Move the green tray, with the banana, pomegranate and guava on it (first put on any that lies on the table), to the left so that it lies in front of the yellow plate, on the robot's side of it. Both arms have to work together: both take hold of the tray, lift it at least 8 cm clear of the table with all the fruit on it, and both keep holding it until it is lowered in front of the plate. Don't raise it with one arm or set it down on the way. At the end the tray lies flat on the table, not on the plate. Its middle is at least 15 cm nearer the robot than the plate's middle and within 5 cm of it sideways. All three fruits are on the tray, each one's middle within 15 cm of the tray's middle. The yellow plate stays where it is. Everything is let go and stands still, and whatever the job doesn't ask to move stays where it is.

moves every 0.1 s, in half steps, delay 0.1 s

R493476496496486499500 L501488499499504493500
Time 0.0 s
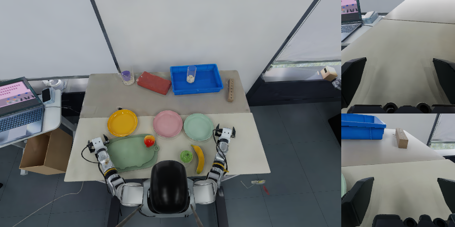C562 R588735357529516594595488473082e556717271 L387740339448528581585518549082e435715265

R485452490490470496500 L501474499496510484500
R473440481487460496500 L501462496495512480500
R461440477489458497500 L500458494498512477500
R451450469487458498500 L504462490496514476500
R451452464487458498500 L503462486496514476500
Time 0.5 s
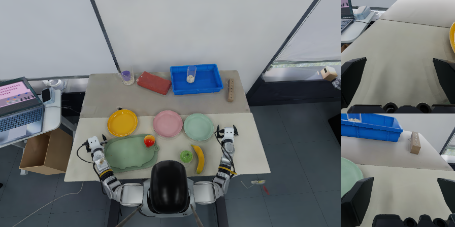C562 R581725352502526597598482503082e562715264 L387734337459538583591508541082e432713262

R450458460487460498500 L505464482496514476500
R450462457489460497500 L506466480498512474500
R448466455490460498500 L506468475498512474500
R450468454490460498500 L506470472496512476500
R448470452489460497500 L506474469498512477495
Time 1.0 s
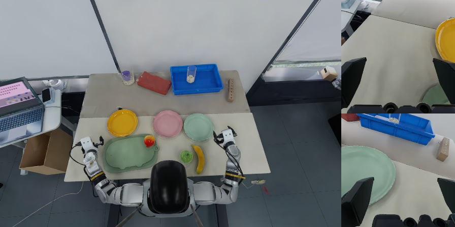C562 R570719343476535591593481532082e568710257 L388728333473547584595496532082e427708258

R448472452489460497500 L506474469498512477495
R447476451489460497500 L506478466499512476488
R449478450487460498500 L505478465499514476491
R450480448486460497500 L503482463498512474487
R451480450489462497500 L502484462496512476491
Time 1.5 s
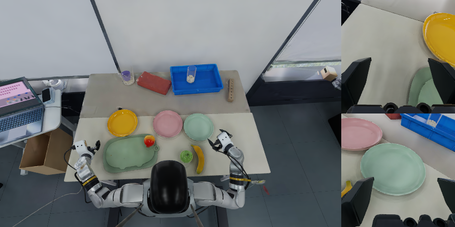C562 R557716332450545574577482562082e572704253 L390725325490553584596482523066e423703254

R450484451489462497500 L505488462496512476486
R449484450489462497500 L505490462498512477491
R449486450487460496500 L505492462499510476487
R450488448487460496500 L503492460499510476491
R451490450487460496500 L503492460499510476486
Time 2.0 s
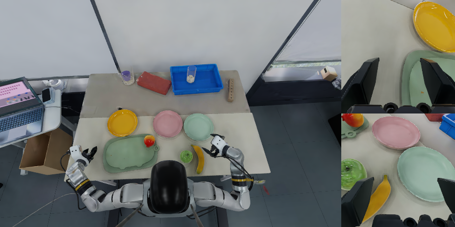C562 R544713320431554548550487586082e575698252 L392725316510557581593465514043e420697251

R449492450486460497500 L502494462498512477491
R447496448486462497500 L503498463498512477487
R447496448486462497500 L503502460495512477491
R467498465490476498500 L500504472496506484495
R472498471490478498500 L499504473496504487492
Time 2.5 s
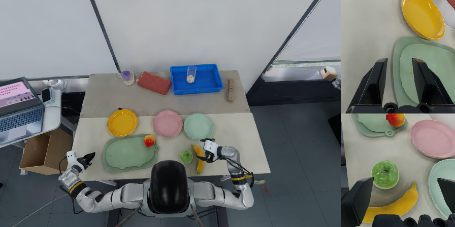C562 R534713310424560524525493597082e576694254 L393725310525557578587452507028e419693251

R474500473490480498500 L500504477497504489492
R469500471490478498500 L498504474497506489495
R481500480492486500500 L497502483499504493500
R485502484493490501500 L496504484497502494500
R487504487493490501500 L497504486497502494500
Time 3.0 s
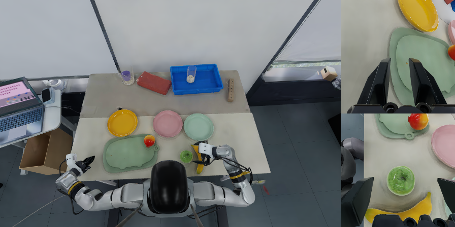C562 R528713305422562509510498599082e577692256 L394726306534555576583445503021e418692253

R487504487494490500500e504482507 L496506487497502494500
R489502488494490500500e504480507 L496504487497500494500
R490502490494492500500 L496504487496500496500
R489500491496494501500 L496504487496500496500
R489500491496494501500 L496502490497502497500
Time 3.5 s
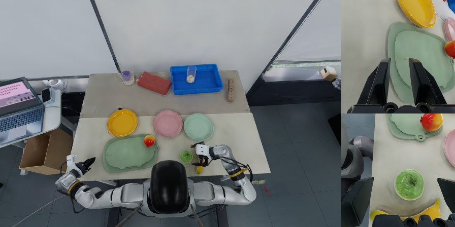C562 R525714302423564501502501600082e578690258 L395727305538555575581442502021e418692255

R492500494 L495502489
L493500490
L493500493
R504498504 L493498496
R504498504 L494496497
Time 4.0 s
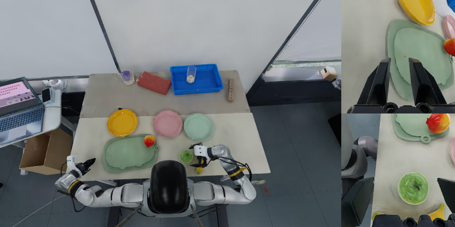C562 R523714301423563498499502600082e578689259 L395728304539555574581441501021e418692256

R504498504 L497498497
R504498504
R503498503
hold
hold
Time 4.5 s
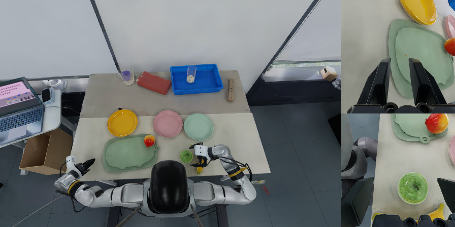C562 R524714301422563499500502600082e577690259 L394728303538556574581441502021e418691256

hold
hold
R500526514
R501552530
R502562531
R498576521
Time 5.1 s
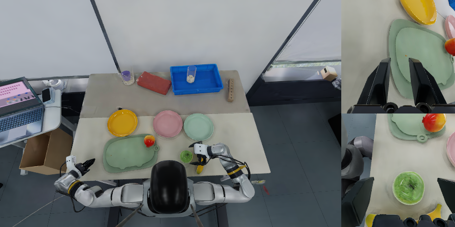C562 R524720306422562500501501600082e577693261 L394728303538556574581441502021e418691256

R491582514
R491560508
R489554503
R484550501
R480550502
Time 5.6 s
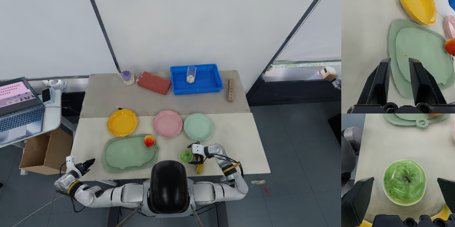C562 R522734308422563499501503600082e573700263 L394728303538556574581441502021e418691256

R482544501
R487526498501496499476
R490512498501496499476
R494502500501496499486
R494500500503498500490
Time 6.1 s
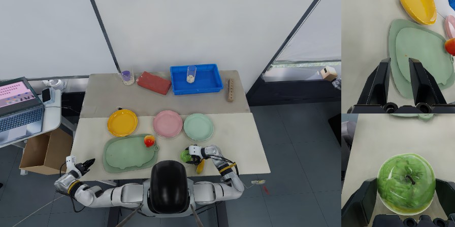C562 R520738308423563499501503600068e572703264 L394728303538556574581441502021e418691256

R496500499501498501490
R494500497501498501490
R476472501
R457446505
R435434507
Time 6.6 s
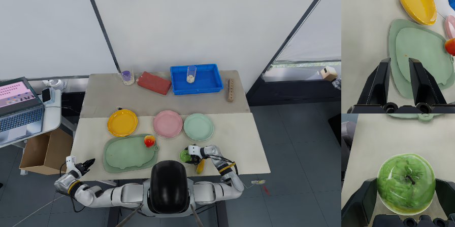C562 R516733309423564499500501600068e571703267 L394728303538556574581441502021e418691256

R425440506
R435464502
R452482496
R469492497
R475492497
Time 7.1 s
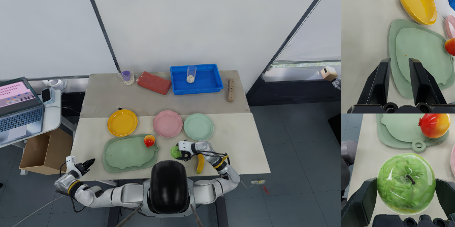C562 R505726311423563499500502600068e569703275 L394728303538556574581441502021e418691256

R479492498
R480492497
R482492498
R482492498
R483492500
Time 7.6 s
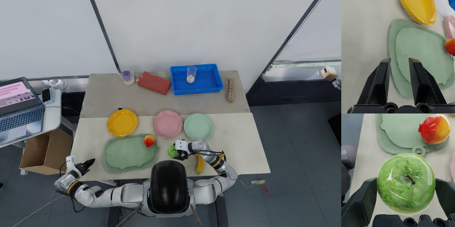C562 R502725311423564499501502600068e567704278 L394728303538556574581441502021e418691256

R487494498
R492498497
R494498497
R494496497
R497496497
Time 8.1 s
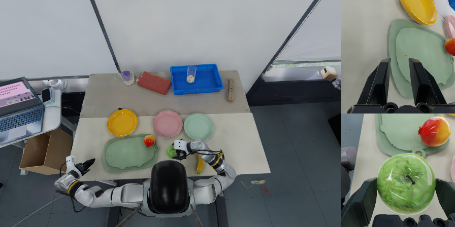C562 R501725311423564499501503600068e566704279 L394728303538556574581441502021e418691256

R496496499
R496498499
R497498500
hold
hold
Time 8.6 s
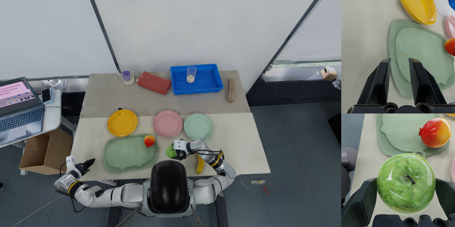C562 R500724311423563499500502600068e564704281 L394728303538556574581441502021e418691256

R470494504
R442488509
R422486509
R453500503496502496490
R455502505494504494490
R447498512496504496490
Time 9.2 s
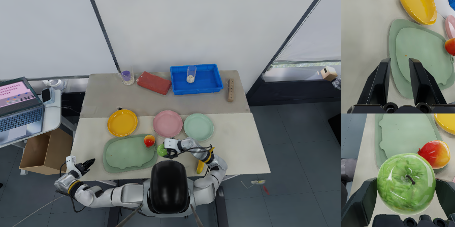C562 R488721312422563499499501600068e556705289 L394728303538556574581441502021e418691256

R426488513
R456500512497504494490
R455502513497504494490
R445500515499504496490
R423492516
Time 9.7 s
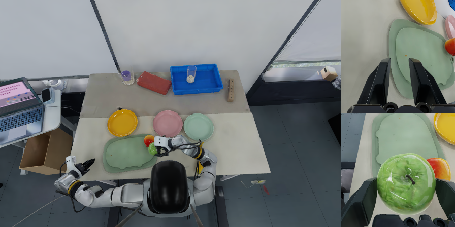C562 R473718313422562496497502600068e544705296 L394728303538556574581441502021e418691256

R453500518500506497490
R453504518499506496490
R443502519501506496490
R423498519
R452504519
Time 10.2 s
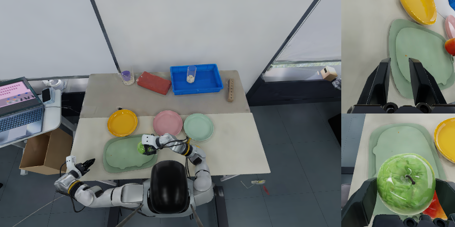C562 R458716315422563497498502600068e530702300 L394728303538556574581441502021e418691256

R452514519
R440518519
R420518518
R452516519
R459532518
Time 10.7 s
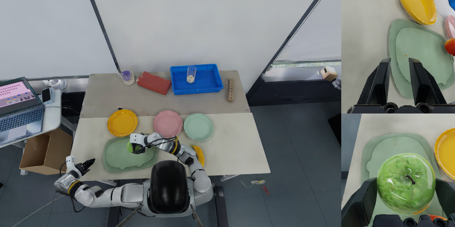C562 R445719318423563498499503600068e519700299 L394728303538556574581441502021e418691256

R457544516
R449546513
R464546515
R479544512
R487542510
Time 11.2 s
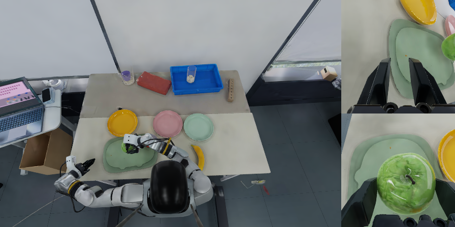C562 R437728320423563499501503600068e511698296 L394728303538556574581441502021e418691256

R490534504
R493528501
R494522500
R496520499
R499520499
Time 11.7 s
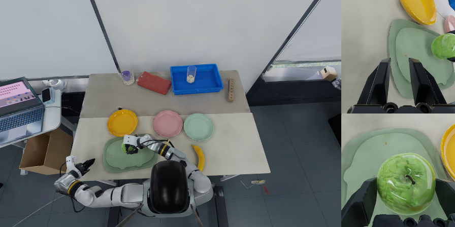C562 R435734321423563499501503600068e508699295 L394728303538556574581441502021e418691256

R499520499
R497518497
R496514496501496499515
R497508497503496497515
R499504499503498497511
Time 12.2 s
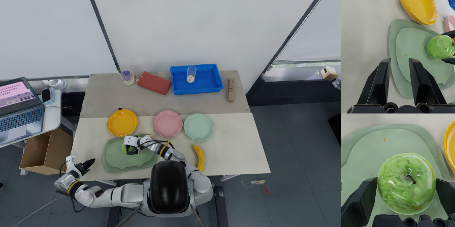C562 R435737321423563499501503600080e508699294 L394728303538556574581441502021e418691256

hold
R497500497
R499500496
R499500496
hold
hold
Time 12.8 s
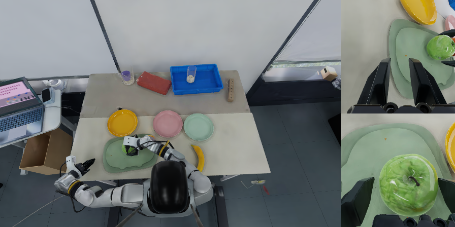C562 R435737320423564499500502600081e508699294 L394728303538556574581441502021e418691256

hold
hold
R516458499500498500500
R531416498500496500500
R558400491504484496500
R571406479506470494500
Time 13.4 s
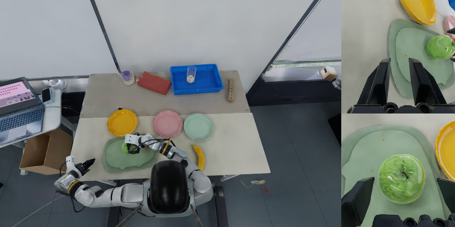C562 R440727321424565499498499600081e514698298 L394728303538556574581441502021e418691256

R578430480507462493500
R574448479509460492500
R550468482506470494500
R551472487506470494500
R560474487506466494500
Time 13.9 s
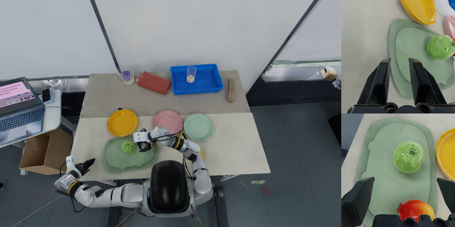C562 R457717318432572484471494596081e528693304 L394728303538556574581441502021e418691256

R555478497507474496500
R555480491507472496500
R562478490509468494500
R557480498507476496500
R555482494509472497500
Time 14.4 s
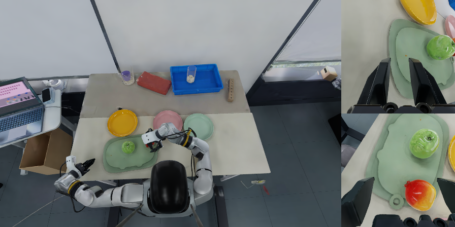C562 R471715316441577474451491587081e537689305 L394728303538556574581441502021e418691256

R565484495510468496500
R558486500510474496500
R558488497509472494500e540472495
R568490495510468493500e544466494
R559490498507476496500
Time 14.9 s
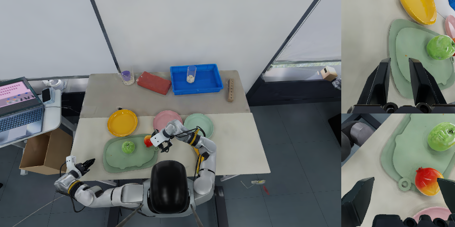C562 R484714315452582469434489574081e544686304 L394728303538556574581441502021e418691256

R557492495506472497500
R567490497507470496500
R559490501507476496500e531474489
R561492502509476497500e533472488
R568496498507470496500
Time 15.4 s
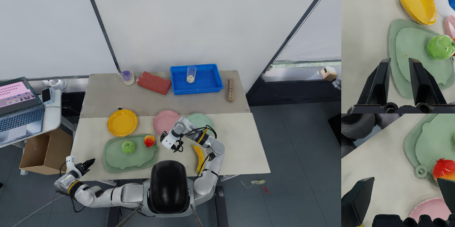C562 R499714313465586464417490555081e553681302 L394728303538556574581441502021e418691256

R557498498506476497500
R558496500509474497500
R568498498510472496500
R559498501509478497500
R559504498506476497500
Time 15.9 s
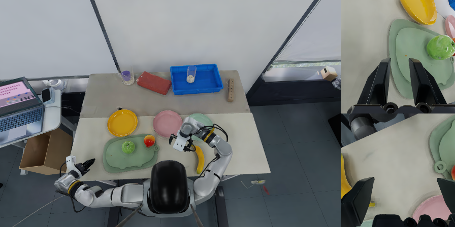C562 R512715311478590463407492537081e557675299 L394728303538556574581441502021e418691256

R565504498507472496500
R558502502509478497500
R561508500509476497500
R566510500510472496500
R559506504510478496500
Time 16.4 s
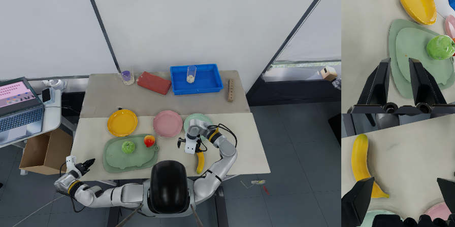C562 R525717309490593464401495516081e560671297 L394728303538556574581441502021e418691256

R557512504510478496500
R554514504510480496500
R552516505511480495500
R537510506509488497500e501486496
R530510508509492497500e500484497
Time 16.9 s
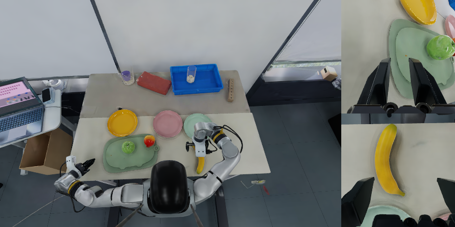C562 R536721308499594467400498497081e562670295 L394728303538556574581441502021e418691256

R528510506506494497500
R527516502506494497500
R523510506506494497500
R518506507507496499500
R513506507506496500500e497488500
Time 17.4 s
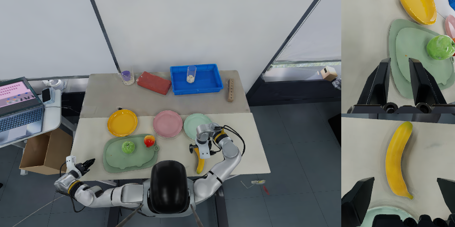C562 R541724308505595469401502489081e562669294 L394728303538556574581441502021e418691256

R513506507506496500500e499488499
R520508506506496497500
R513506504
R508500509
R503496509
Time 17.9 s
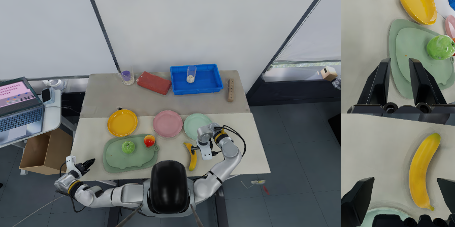C562 R543725307507596471401503485081e562668294 L394728303538556574581441502021e418691256

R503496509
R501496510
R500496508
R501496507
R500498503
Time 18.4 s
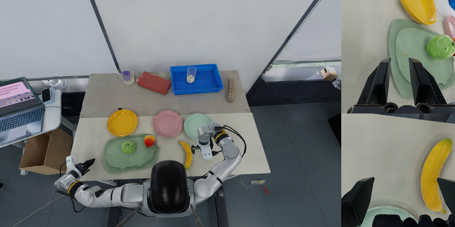C562 R543725308506596472401503486081e562668294 L394728303538556574581441502021e418691256

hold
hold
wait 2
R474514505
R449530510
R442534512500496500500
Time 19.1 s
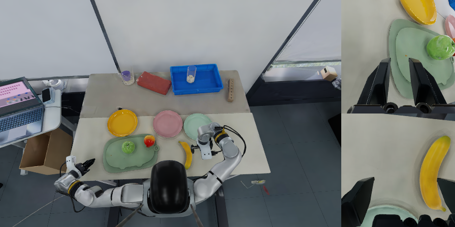C562 R539727309505596472401501487081e561670295 L394728303538556574581441502021e418691256

R447544512
R450554512
R466544511
R479542512
R486546511
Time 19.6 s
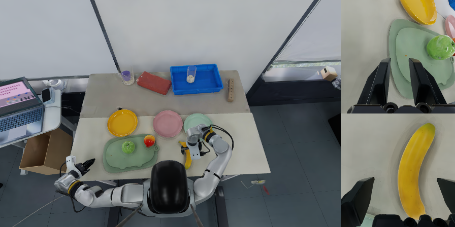C562 R530737310505596471401501487081e555677300 L394728303538556574581441502021e418691256

R489550508
R494542508
R501524507504498499460
R500510506503498497460
R501502504503498497460
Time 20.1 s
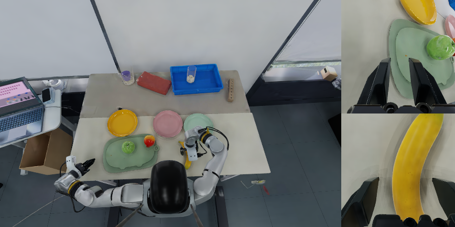C562 R528745311505596472401501487042e553682302 L394728303538556574581441502021e418691256

R500500503501498499474
R500500500501498499486
R500500500501496499489
R501500501501496499489
R501500501501498499490
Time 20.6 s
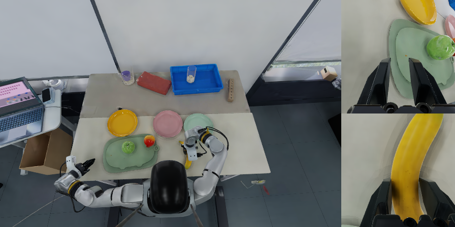C562 R528745311506596473401502487033e553681302 L394728303538556574581441502021e418691256

R490468498
R480436497
R459420489497514503490
R447426482494526503490
R459456484494524503490
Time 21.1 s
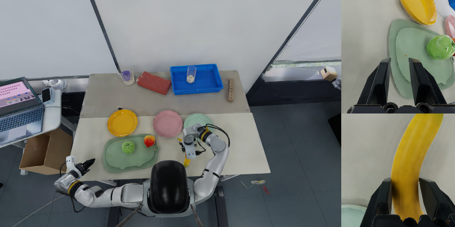C562 R523733312505597475400503491033e553675302 L394728303538556574581441502021e418691256

R480482488496514501490
R497498494497506500490
hold
hold
hold
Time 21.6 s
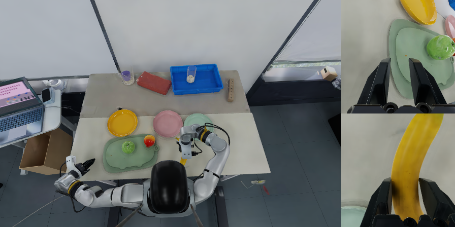C562 R520731310504596473400503497033e552672302 L394728303538556574581441502021e418691256

hold
hold
R476476495499516501490
R452454494499532501490
R432450488499542501490
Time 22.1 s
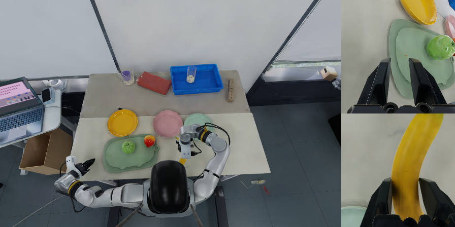C562 R517727310501596474400502504033e552670302 L394728303538556574581441502021e418691256

R427460485497546500490
R445478486497532500490
R441482488497532500490
R432482488499536501490
R441486491500530500490e466476505
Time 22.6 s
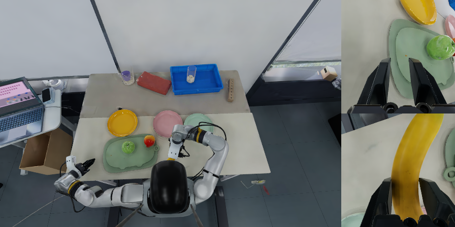C562 R503720308494596474405503531033e547664302 L394728303538556574581441502021e418691256

R441490491500532500490e460478505
R432492490500536500490
R444494491499530501490
R439496492499534501490
R429496493501538501490
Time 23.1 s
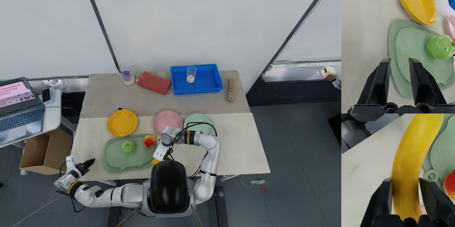C562 R490719305488596475414503552033e537660303 L394728303538556574581441502021e418691256

R439498495501530501490
R439500500501534501490
R431504500501538501490
R439504498501530501490
R441506502503536503490
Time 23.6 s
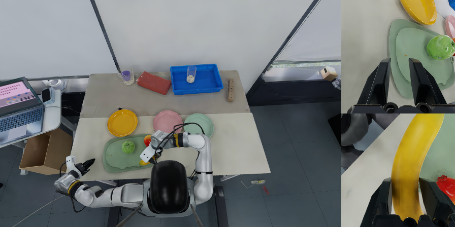C562 R475720303484596479430504571033e525660303 L394728303538556574581441502021e418691256

R432512502503540503490
R442512498503532503490
R442518503503536503490
R439526503503540503490
R448526498501530501490
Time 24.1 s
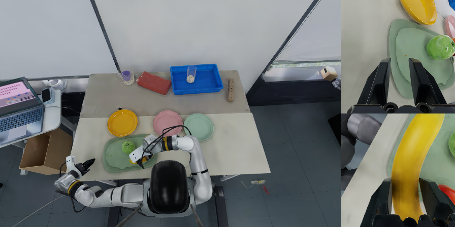C562 R462724300480597484447503584033e515664302 L394728303538556574581441502021e418691256

R456532506503532503490e461544491
R456542509503532503490e461552488
R460540505503526503490
R471534516506518503490
R480536514504510501490
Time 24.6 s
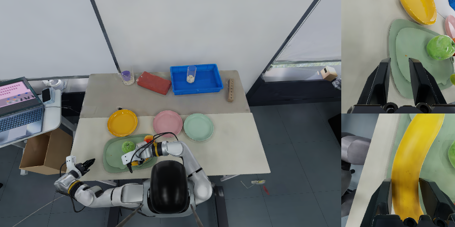C562 R454732299476596487464504593033e506673299 L394728303538556574581441502021e418691256

R481540510504506501490
R486532511506504500490
R491526514506502500490
R494524511
R497522508
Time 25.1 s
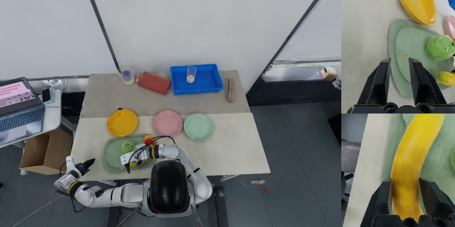C562 R451739300476596488466503594033e502678297 L394728303538556574581441502021e418691256

R497520506
R496520507
R497520508
R498514507
R500510506504500501524
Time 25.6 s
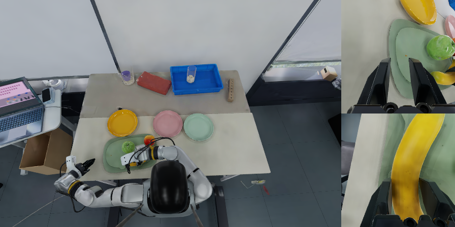C562 R451743300476596488467503594036e502680296 L394728303538556574581441502021e418691256

R500506506504500501524
R499504504503500500517
R500502506
R500504506
R500504503
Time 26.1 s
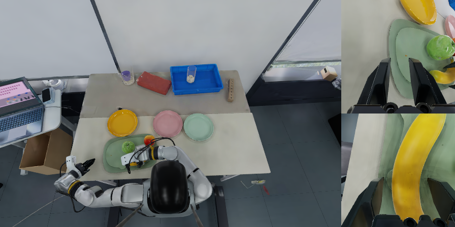C562 R451743300475596489467502594055e502681296 L394728303538556574581441502021e418691256

R500502503
hold
hold
hold
hold
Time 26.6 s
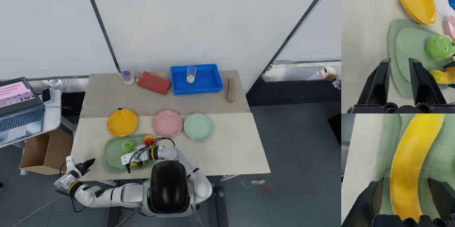C562 R451743301475596490467502594055e503679297 L394728303538556574581441502021e418691256

hold
R504470501503496503500 L500500506
R510440502507492504500 L501500513
R513420499507488504500 L503502517
R516426490510478507500 L503504517499496501500
R521432493517470512500 L504506518499492501500
R530438496522464515500 L505504523501492501500
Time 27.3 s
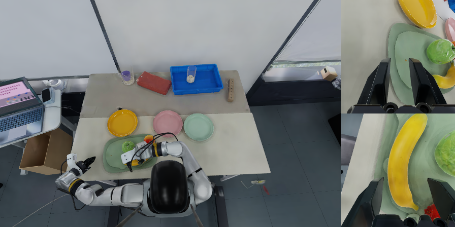C562 R455728303472596497455489589055e510669301 L395728307536557574582442505021e418692257

R531440495525462515500 L507498530506492500500
R535446499527460516500 L505500528506492500500
R538450502527460516500 L507500527506490500500
R547458505527460516495 L505502526504490501500
R549464505528460515495 L507500524504492501500
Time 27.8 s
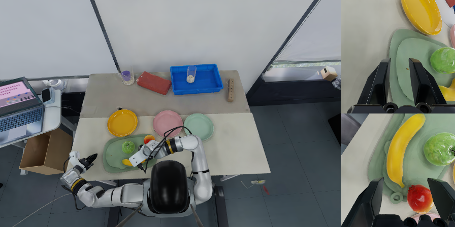C562 R464718305462592505437470572054e524662303 L396729311530556577582443509021e419695256

R554474507528460515490 L507502524504492501500
R554482507528460515493 L507502524506492500500
R556494509528460515489 L505502523506492500500
R556502509528460515492 L504502521504494501500
R554518509528458515489e584528483 L504502521504494501500
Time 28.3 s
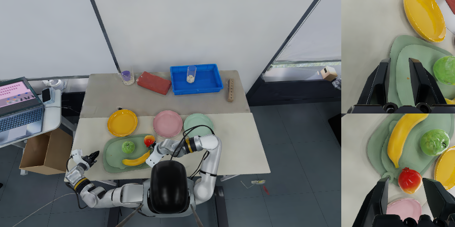C562 R478715308450586512426451546038e543660302 L396731315525555580582444513021e420698255

R548528509528458515492e574536481 L504504521504494501500
R534542509529458513489 L504504518506494500500
R522548509529458513492 L504504516506494500500e503506497
R508552509528462512492 L504502516504496501500
R504548510525468512495 L505502514504498501500
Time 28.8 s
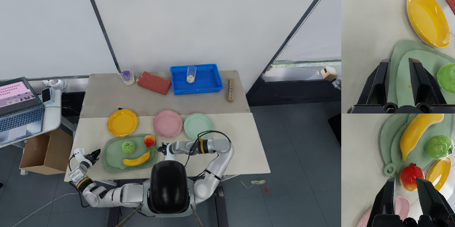C562 R486725311438578512423437514023e554667300 L397733318520554581582445516021e421700256

R497538508521474510500 L504500513
R496522504513484507500 L503500509
R493516501511488506500 L504500507503498500500
R490514501508488506500 L503502506
R490516501508488506500 L504500507
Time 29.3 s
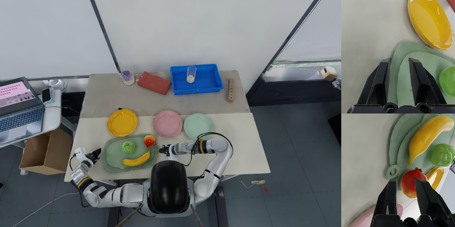C562 R485732312433573511426433495021e554672301 L397734319519554582582446517021e421700256

R491512503508490506500 L501496507
R493512501508490506500 L503498506
R492512500508490506500 L503500506504498499500
R492512500507490504500 L503500506
R492506500504494504500 L503498506
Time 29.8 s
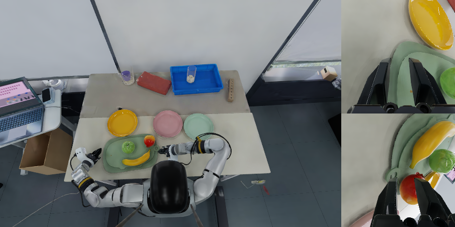C562 R484736312430571510428432486021e553674302 L397735320518554582582446518021e422701256

R494500500 L500494506
R497498500 L503496506
R496496499 L501496504
R496496499 L501498504
R497496497 L500498503
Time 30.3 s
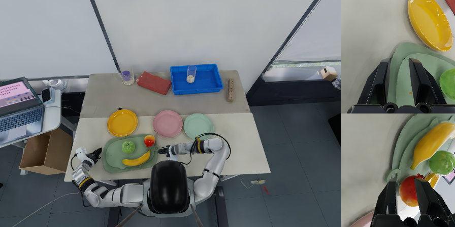C562 R484736312430571510429431485021e552675302 L397734320518553583582445517021e422701256

R496496499
hold
hold
hold
hold
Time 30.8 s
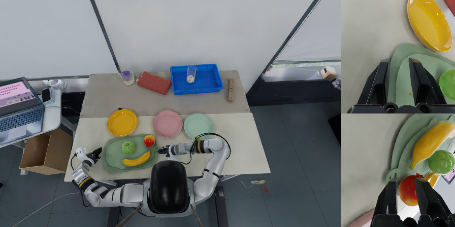C562 R484736312429570510429431485021e552676302 L397734321518553583582445517021e422702256

hold
R496522499 L503522500
R490542496 L504544501
R493536498 L504542499
R500532506 L500542494
R501530504 L500538494
R501526501 L501532496
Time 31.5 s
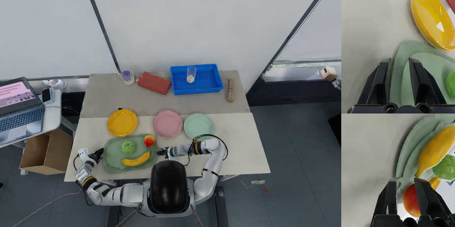C562 R482744311429570510430430486021e550680303 L398741321518551584581444516021e423703258

R503524503 L503532494
R503524503 L504530496
R503522500 L503528497
R497512503 L509520494
R493512498 L514518492493502501500
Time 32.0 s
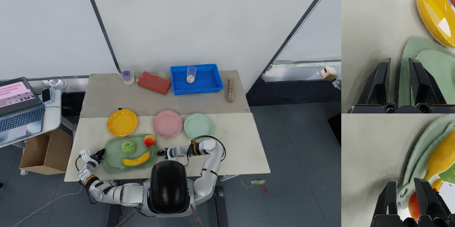C562 R481746312428569510431429485020e548683304 L398744322518549585582444515020e424705260

R494512500 L517516492492502500500
R493512498 L520518492492502497500
R494512497 L524518491494500497500
R493514498497502494500 L524518491494500497500
R499514496496502496480 L519518490493500496480
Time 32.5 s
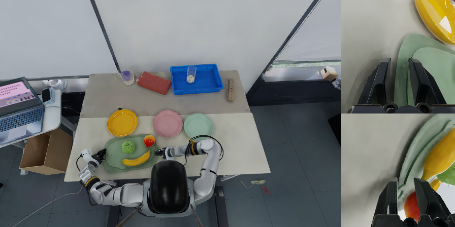C562 R478747313428569511430430484014e546684304 L400744321516552584584448516015e425706257

R503514494497502494480 L511520492493500496480
R499508493497500500492 L521514493497504491492
R496506493499500499495 L524512496499506490500
R497506494499500499495 L524512496499506490500
R496506493499500499495 L524512496497506489500
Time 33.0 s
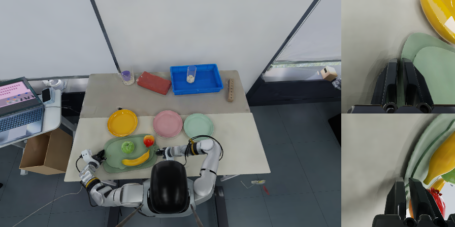C562 R479747313429570511429431485006e546684304 L399745321513552584584449518004e425706256

R497506494 L526512498496506490497
R497506494 L527512496496506490497
R497506494 L526512498497506491497
R497506494 L526512498499506490497
R497506494 L527512496499508490500
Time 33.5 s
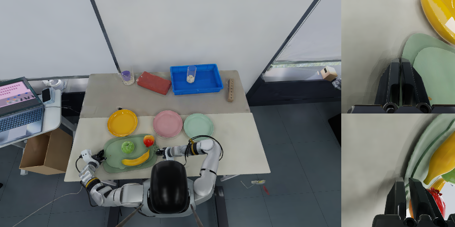C562 R479747313429570511429431486006e546684304 L398745321513553584584450519000e425706256

R497506494 L527512496499508490500
R497506494 L527512496499508490500
R499506496 L526512498499506490500
R497506494 L510502499499506490500
R497506494 L496494501499506490500
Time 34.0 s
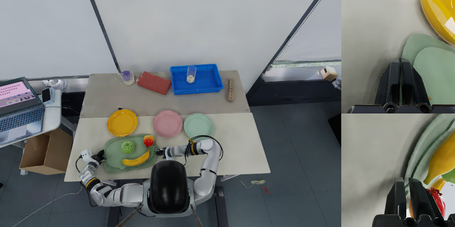C562 R479747313429570511429431486006e546684304 L398745321513553584584449518000e425705257

R497506494 L502492490496516490514
R500506494 L503490477497524497510
R503506494 L501498469494524503517
R503506494 L502504473496522501509
R501506496 L505516479493514501506
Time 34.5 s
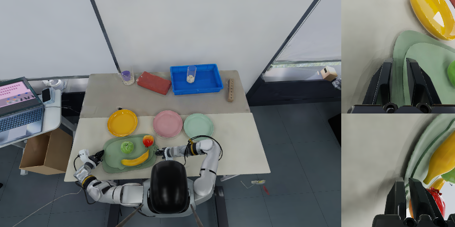C562 R478747313429569512430430485006e545685304 L399742319528550582583444506019e423702261

R503504497 L502528479491506503500
R503504497 L512526483492504500500
R503504497 L517520489493504498500
R503504497 L520514492494504497500
R503504497 L514512495494502497500
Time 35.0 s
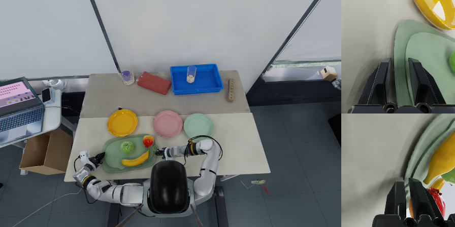C562 R478747313429569512430430485006e545685304 L400744316530553579584446505020e422702261

R503504497 L520514495494502494500
R503504497 L526514495496502493500
R503504497 L528514495497504491500
R501504496 L528514495496504490500
R501504496 L526514495497504489500
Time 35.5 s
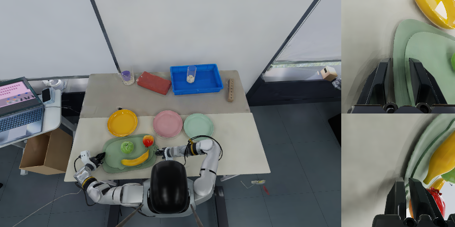C562 R478747313429569512430430485006e545685304 L400744317528554579585447506021e423702259

R503504497 L526514495497504489500
R503504497 L526514495497504489500
R503504497 L526514495497504489500
R503504497 L526514495497506489500
R503504497 L526514495497506489500
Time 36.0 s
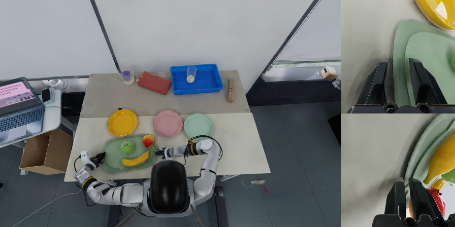C562 R478747313429569512430430485006e545685304 L400744317528554579585447506021e423702259

R503504497 L526514495497506489500
R503504497 L523512495496506490500
R503504497 L523512495496506490500
R501504496 L524518493496506490500
R501504496 L523524492496506490500
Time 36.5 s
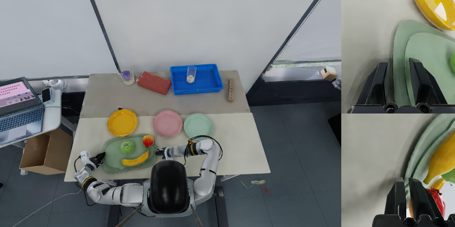C562 R478747313429569512430430485006e545685304 L400744317528553580584446506021e423702260

R503504497 L523526492495506489500
R503504497 L521528490493506490479
R503504497 L520530486492504491479
R503504497 L529524486493508487491
R501504496 L531522489493508487495
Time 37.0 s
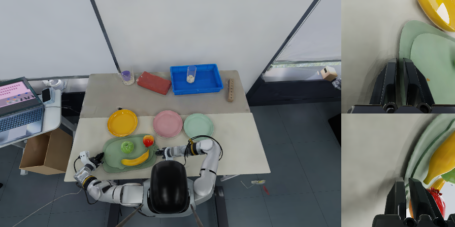C562 R478747313429569512430430486006e545685304 L399745317527553581584446507006e423702262

R503504497 L531522489493508487495
R503504497 L531522489495508489495
R501504496 L531522489495508489495
R501504496 L531522489495508489495
R503504497 L531522489492508489495
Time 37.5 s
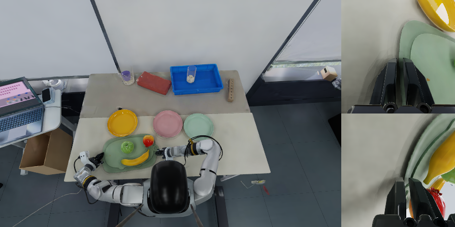C562 R478747313429569512430430486006e545685304 L399745317527552581584446507006e423702261

R501504496 L531522489492508489495
R488490484501496504495 L520504481499504490495
R471474473501492510495 L508486473507502493495
R468464464501490510495 L505472465507500493495
R468454464503490511495 L505466465507500493495
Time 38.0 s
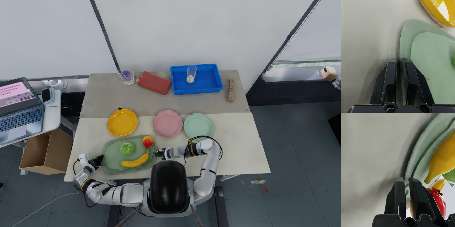C562 R477747309430571509429431486006e546683304 L398745310526554580583445510006e422701255

R471436478505490511495 L507446479509500494496
R472422491505490511495 L509432492511500495496
R472404502504486510495 L511410500510498493496
R474390508501486510495 L513394502510496493496
R474378514500484511495 L513380504511496495496
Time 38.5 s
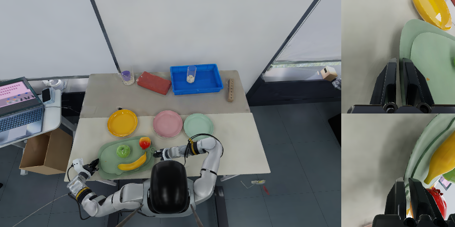C562 R476732309430571507430432479006e546676304 L396731305521553582582445514006e422698245

R471376514500484511495 L513376504511496495496
R473412507498488513495 L513412507511500495496
R479448498498494513495e503490497 L515448510509504494496
R482472493497496511495e503506500 L517478509507506493496
R480474494500496511495 L517482509506508494496
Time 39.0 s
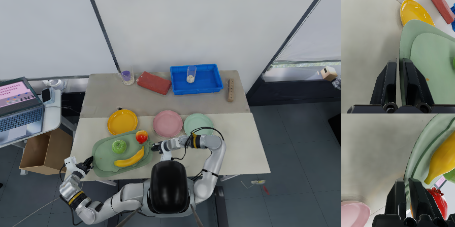C562 R475722312429571504430432478006e547668303 L395719305517552584581445517005e421694241

R480472497503494511495 L515484507507508496496
R480474494503494511495 L515484507507508496496
R480474494503494511495 L517486506506508494496
R480474494503496511495 L517486506506506494496
R458478488503490511495 L495492486506502494496
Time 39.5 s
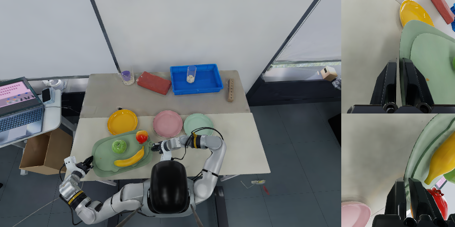C562 R475722312430571503430432478006e546669304 L395719305517552584582445517005e421694241

R437482481501484513495 L472498466506496494496
R428482478501482513495 L464502457506494494496
R441504485498482513495 L478524463504492496496
R451526492497482514495 L492548469503492497496
R458540496497480514495 L498562472503492497496
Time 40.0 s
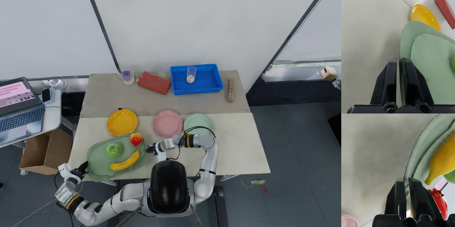C562 R467727310430571497432432473006e539673306 L388724297509551586579444524005e422694239

R462542501497480514495 L506566477501494496496
R466536502498482516495 L512562483503494497496
R470530501497484514495 L516556485501496496496
R473508498500488514495 L516532493
R473502492500490514495 L514526500
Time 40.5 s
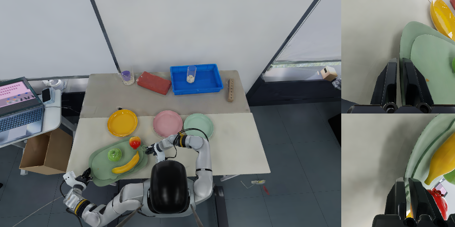C562 R465740312430571490435431467006e532681307 L387737292502551586577445531005e425701238

R476502490498492513495 L516528502501504496496
R475504488498494513495 L516532499501504496496
R475500488497494514495 L516528499501504496496
R475492488497494514495 L514518500501506496496
R475488488498494513495 L514516500501506496496
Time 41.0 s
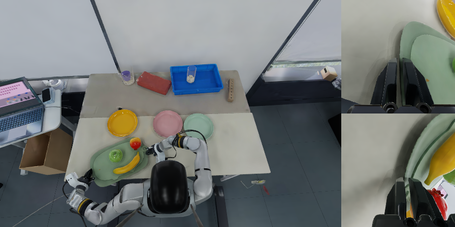C562 R465746312430571489435431466006e530685306 L387742292501551586577445532005e426703240

R476488487497494511495 L516516499500506494496
R479490487497494511495 L516518496499506496496
R479492487497494511495 L516520496497506494496
R479488487498494510495 L517516497499506496496
R479486487498494510495 L516512499499506496496
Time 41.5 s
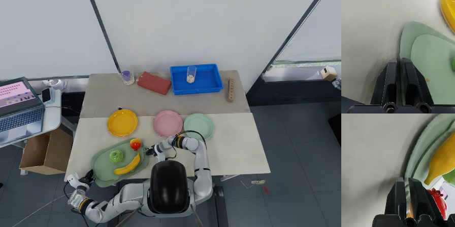C562 R464747312430570488436431466006e529686306 L387745292501551586577445532005e426703241

R479486487498496510495 L516508499500506494496
R480486488498496510495 L517508497500506494496
R480486488498496510495 L517506497500506494496
R480486488498496510495 L517506500499506496496
R479486487498496510495 L517506500499506496496
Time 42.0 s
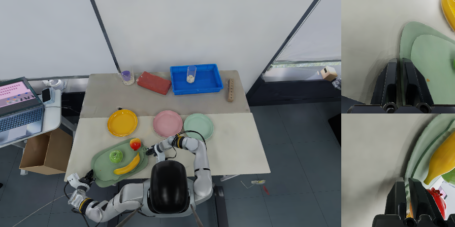C562 R464747312430570488436431466006e529686306 L387745292501551586577445532005e426704242

R480486488498496510495 L518506499497506494496
R480486488497496508495 L517506497499506493496
R479486487497496508495 L517506497499506493496
R483486488497496508515 L514506497500506494516
R486484488498496507515 L511504497500506494516
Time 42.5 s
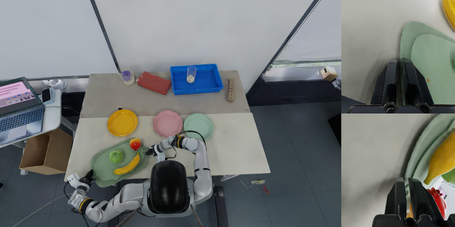C562 R464747312429570488437430466008e529686306 L387745292501551586577445532008e426703242

R494484491498496507512 L503504494500506494512
R509488497 L489506488494502497500
R517480500 L480496483493500498500
R525470512 L475488480494500500500
R521452513 L479470481
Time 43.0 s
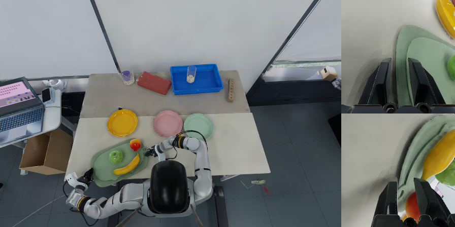C562 R466744311428568486439428466019e531684306 L385742292505549587576442529019e424701244

R514438509 L483458483
R506432506 L493450487
R500432503 L494440500
R496452501 L497460500
R496472504 L499480501
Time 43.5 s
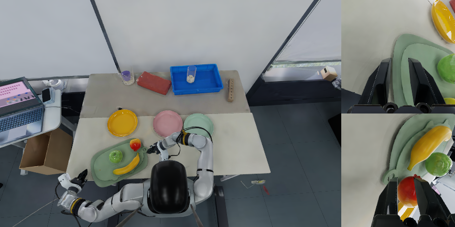C562 R468734311429569485439429465019e535677307 L383733290505551586576442529019e422697242

R496484504 L499496499
R497486508 L499498496
R496486510 L499500496
R496486510 L497502494
R496490507 L499502496
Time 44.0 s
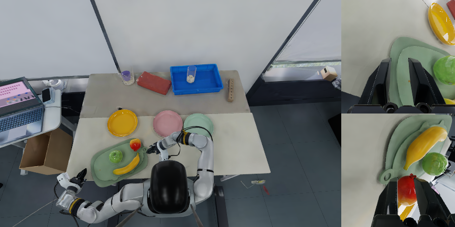C562 R468732311428568485439428465019e536676307 L383732291505551586576442530019e422696241

R497492503 L499502496
R499496504
hold
hold
hold
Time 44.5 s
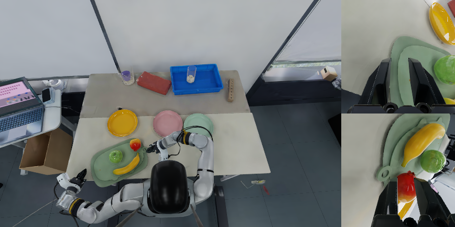C562 R468732312427567486440428466019e536676307 L383732290505551586576442530019e422696241

hold
hold
hold
hold
hold
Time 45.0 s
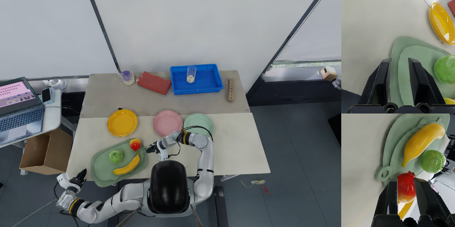C562 R468732312427567486440428466019e536676307 L383732290505551586576443530019e422696241

hold
hold
hold
hold
hold
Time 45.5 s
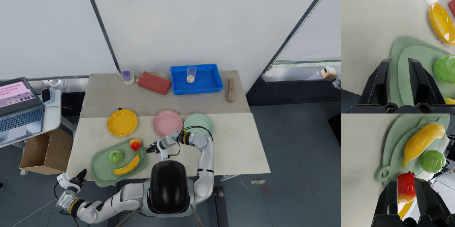C562 R468732312427567486440428466019e536676307 L383732290505551586576443530019e422696241

done
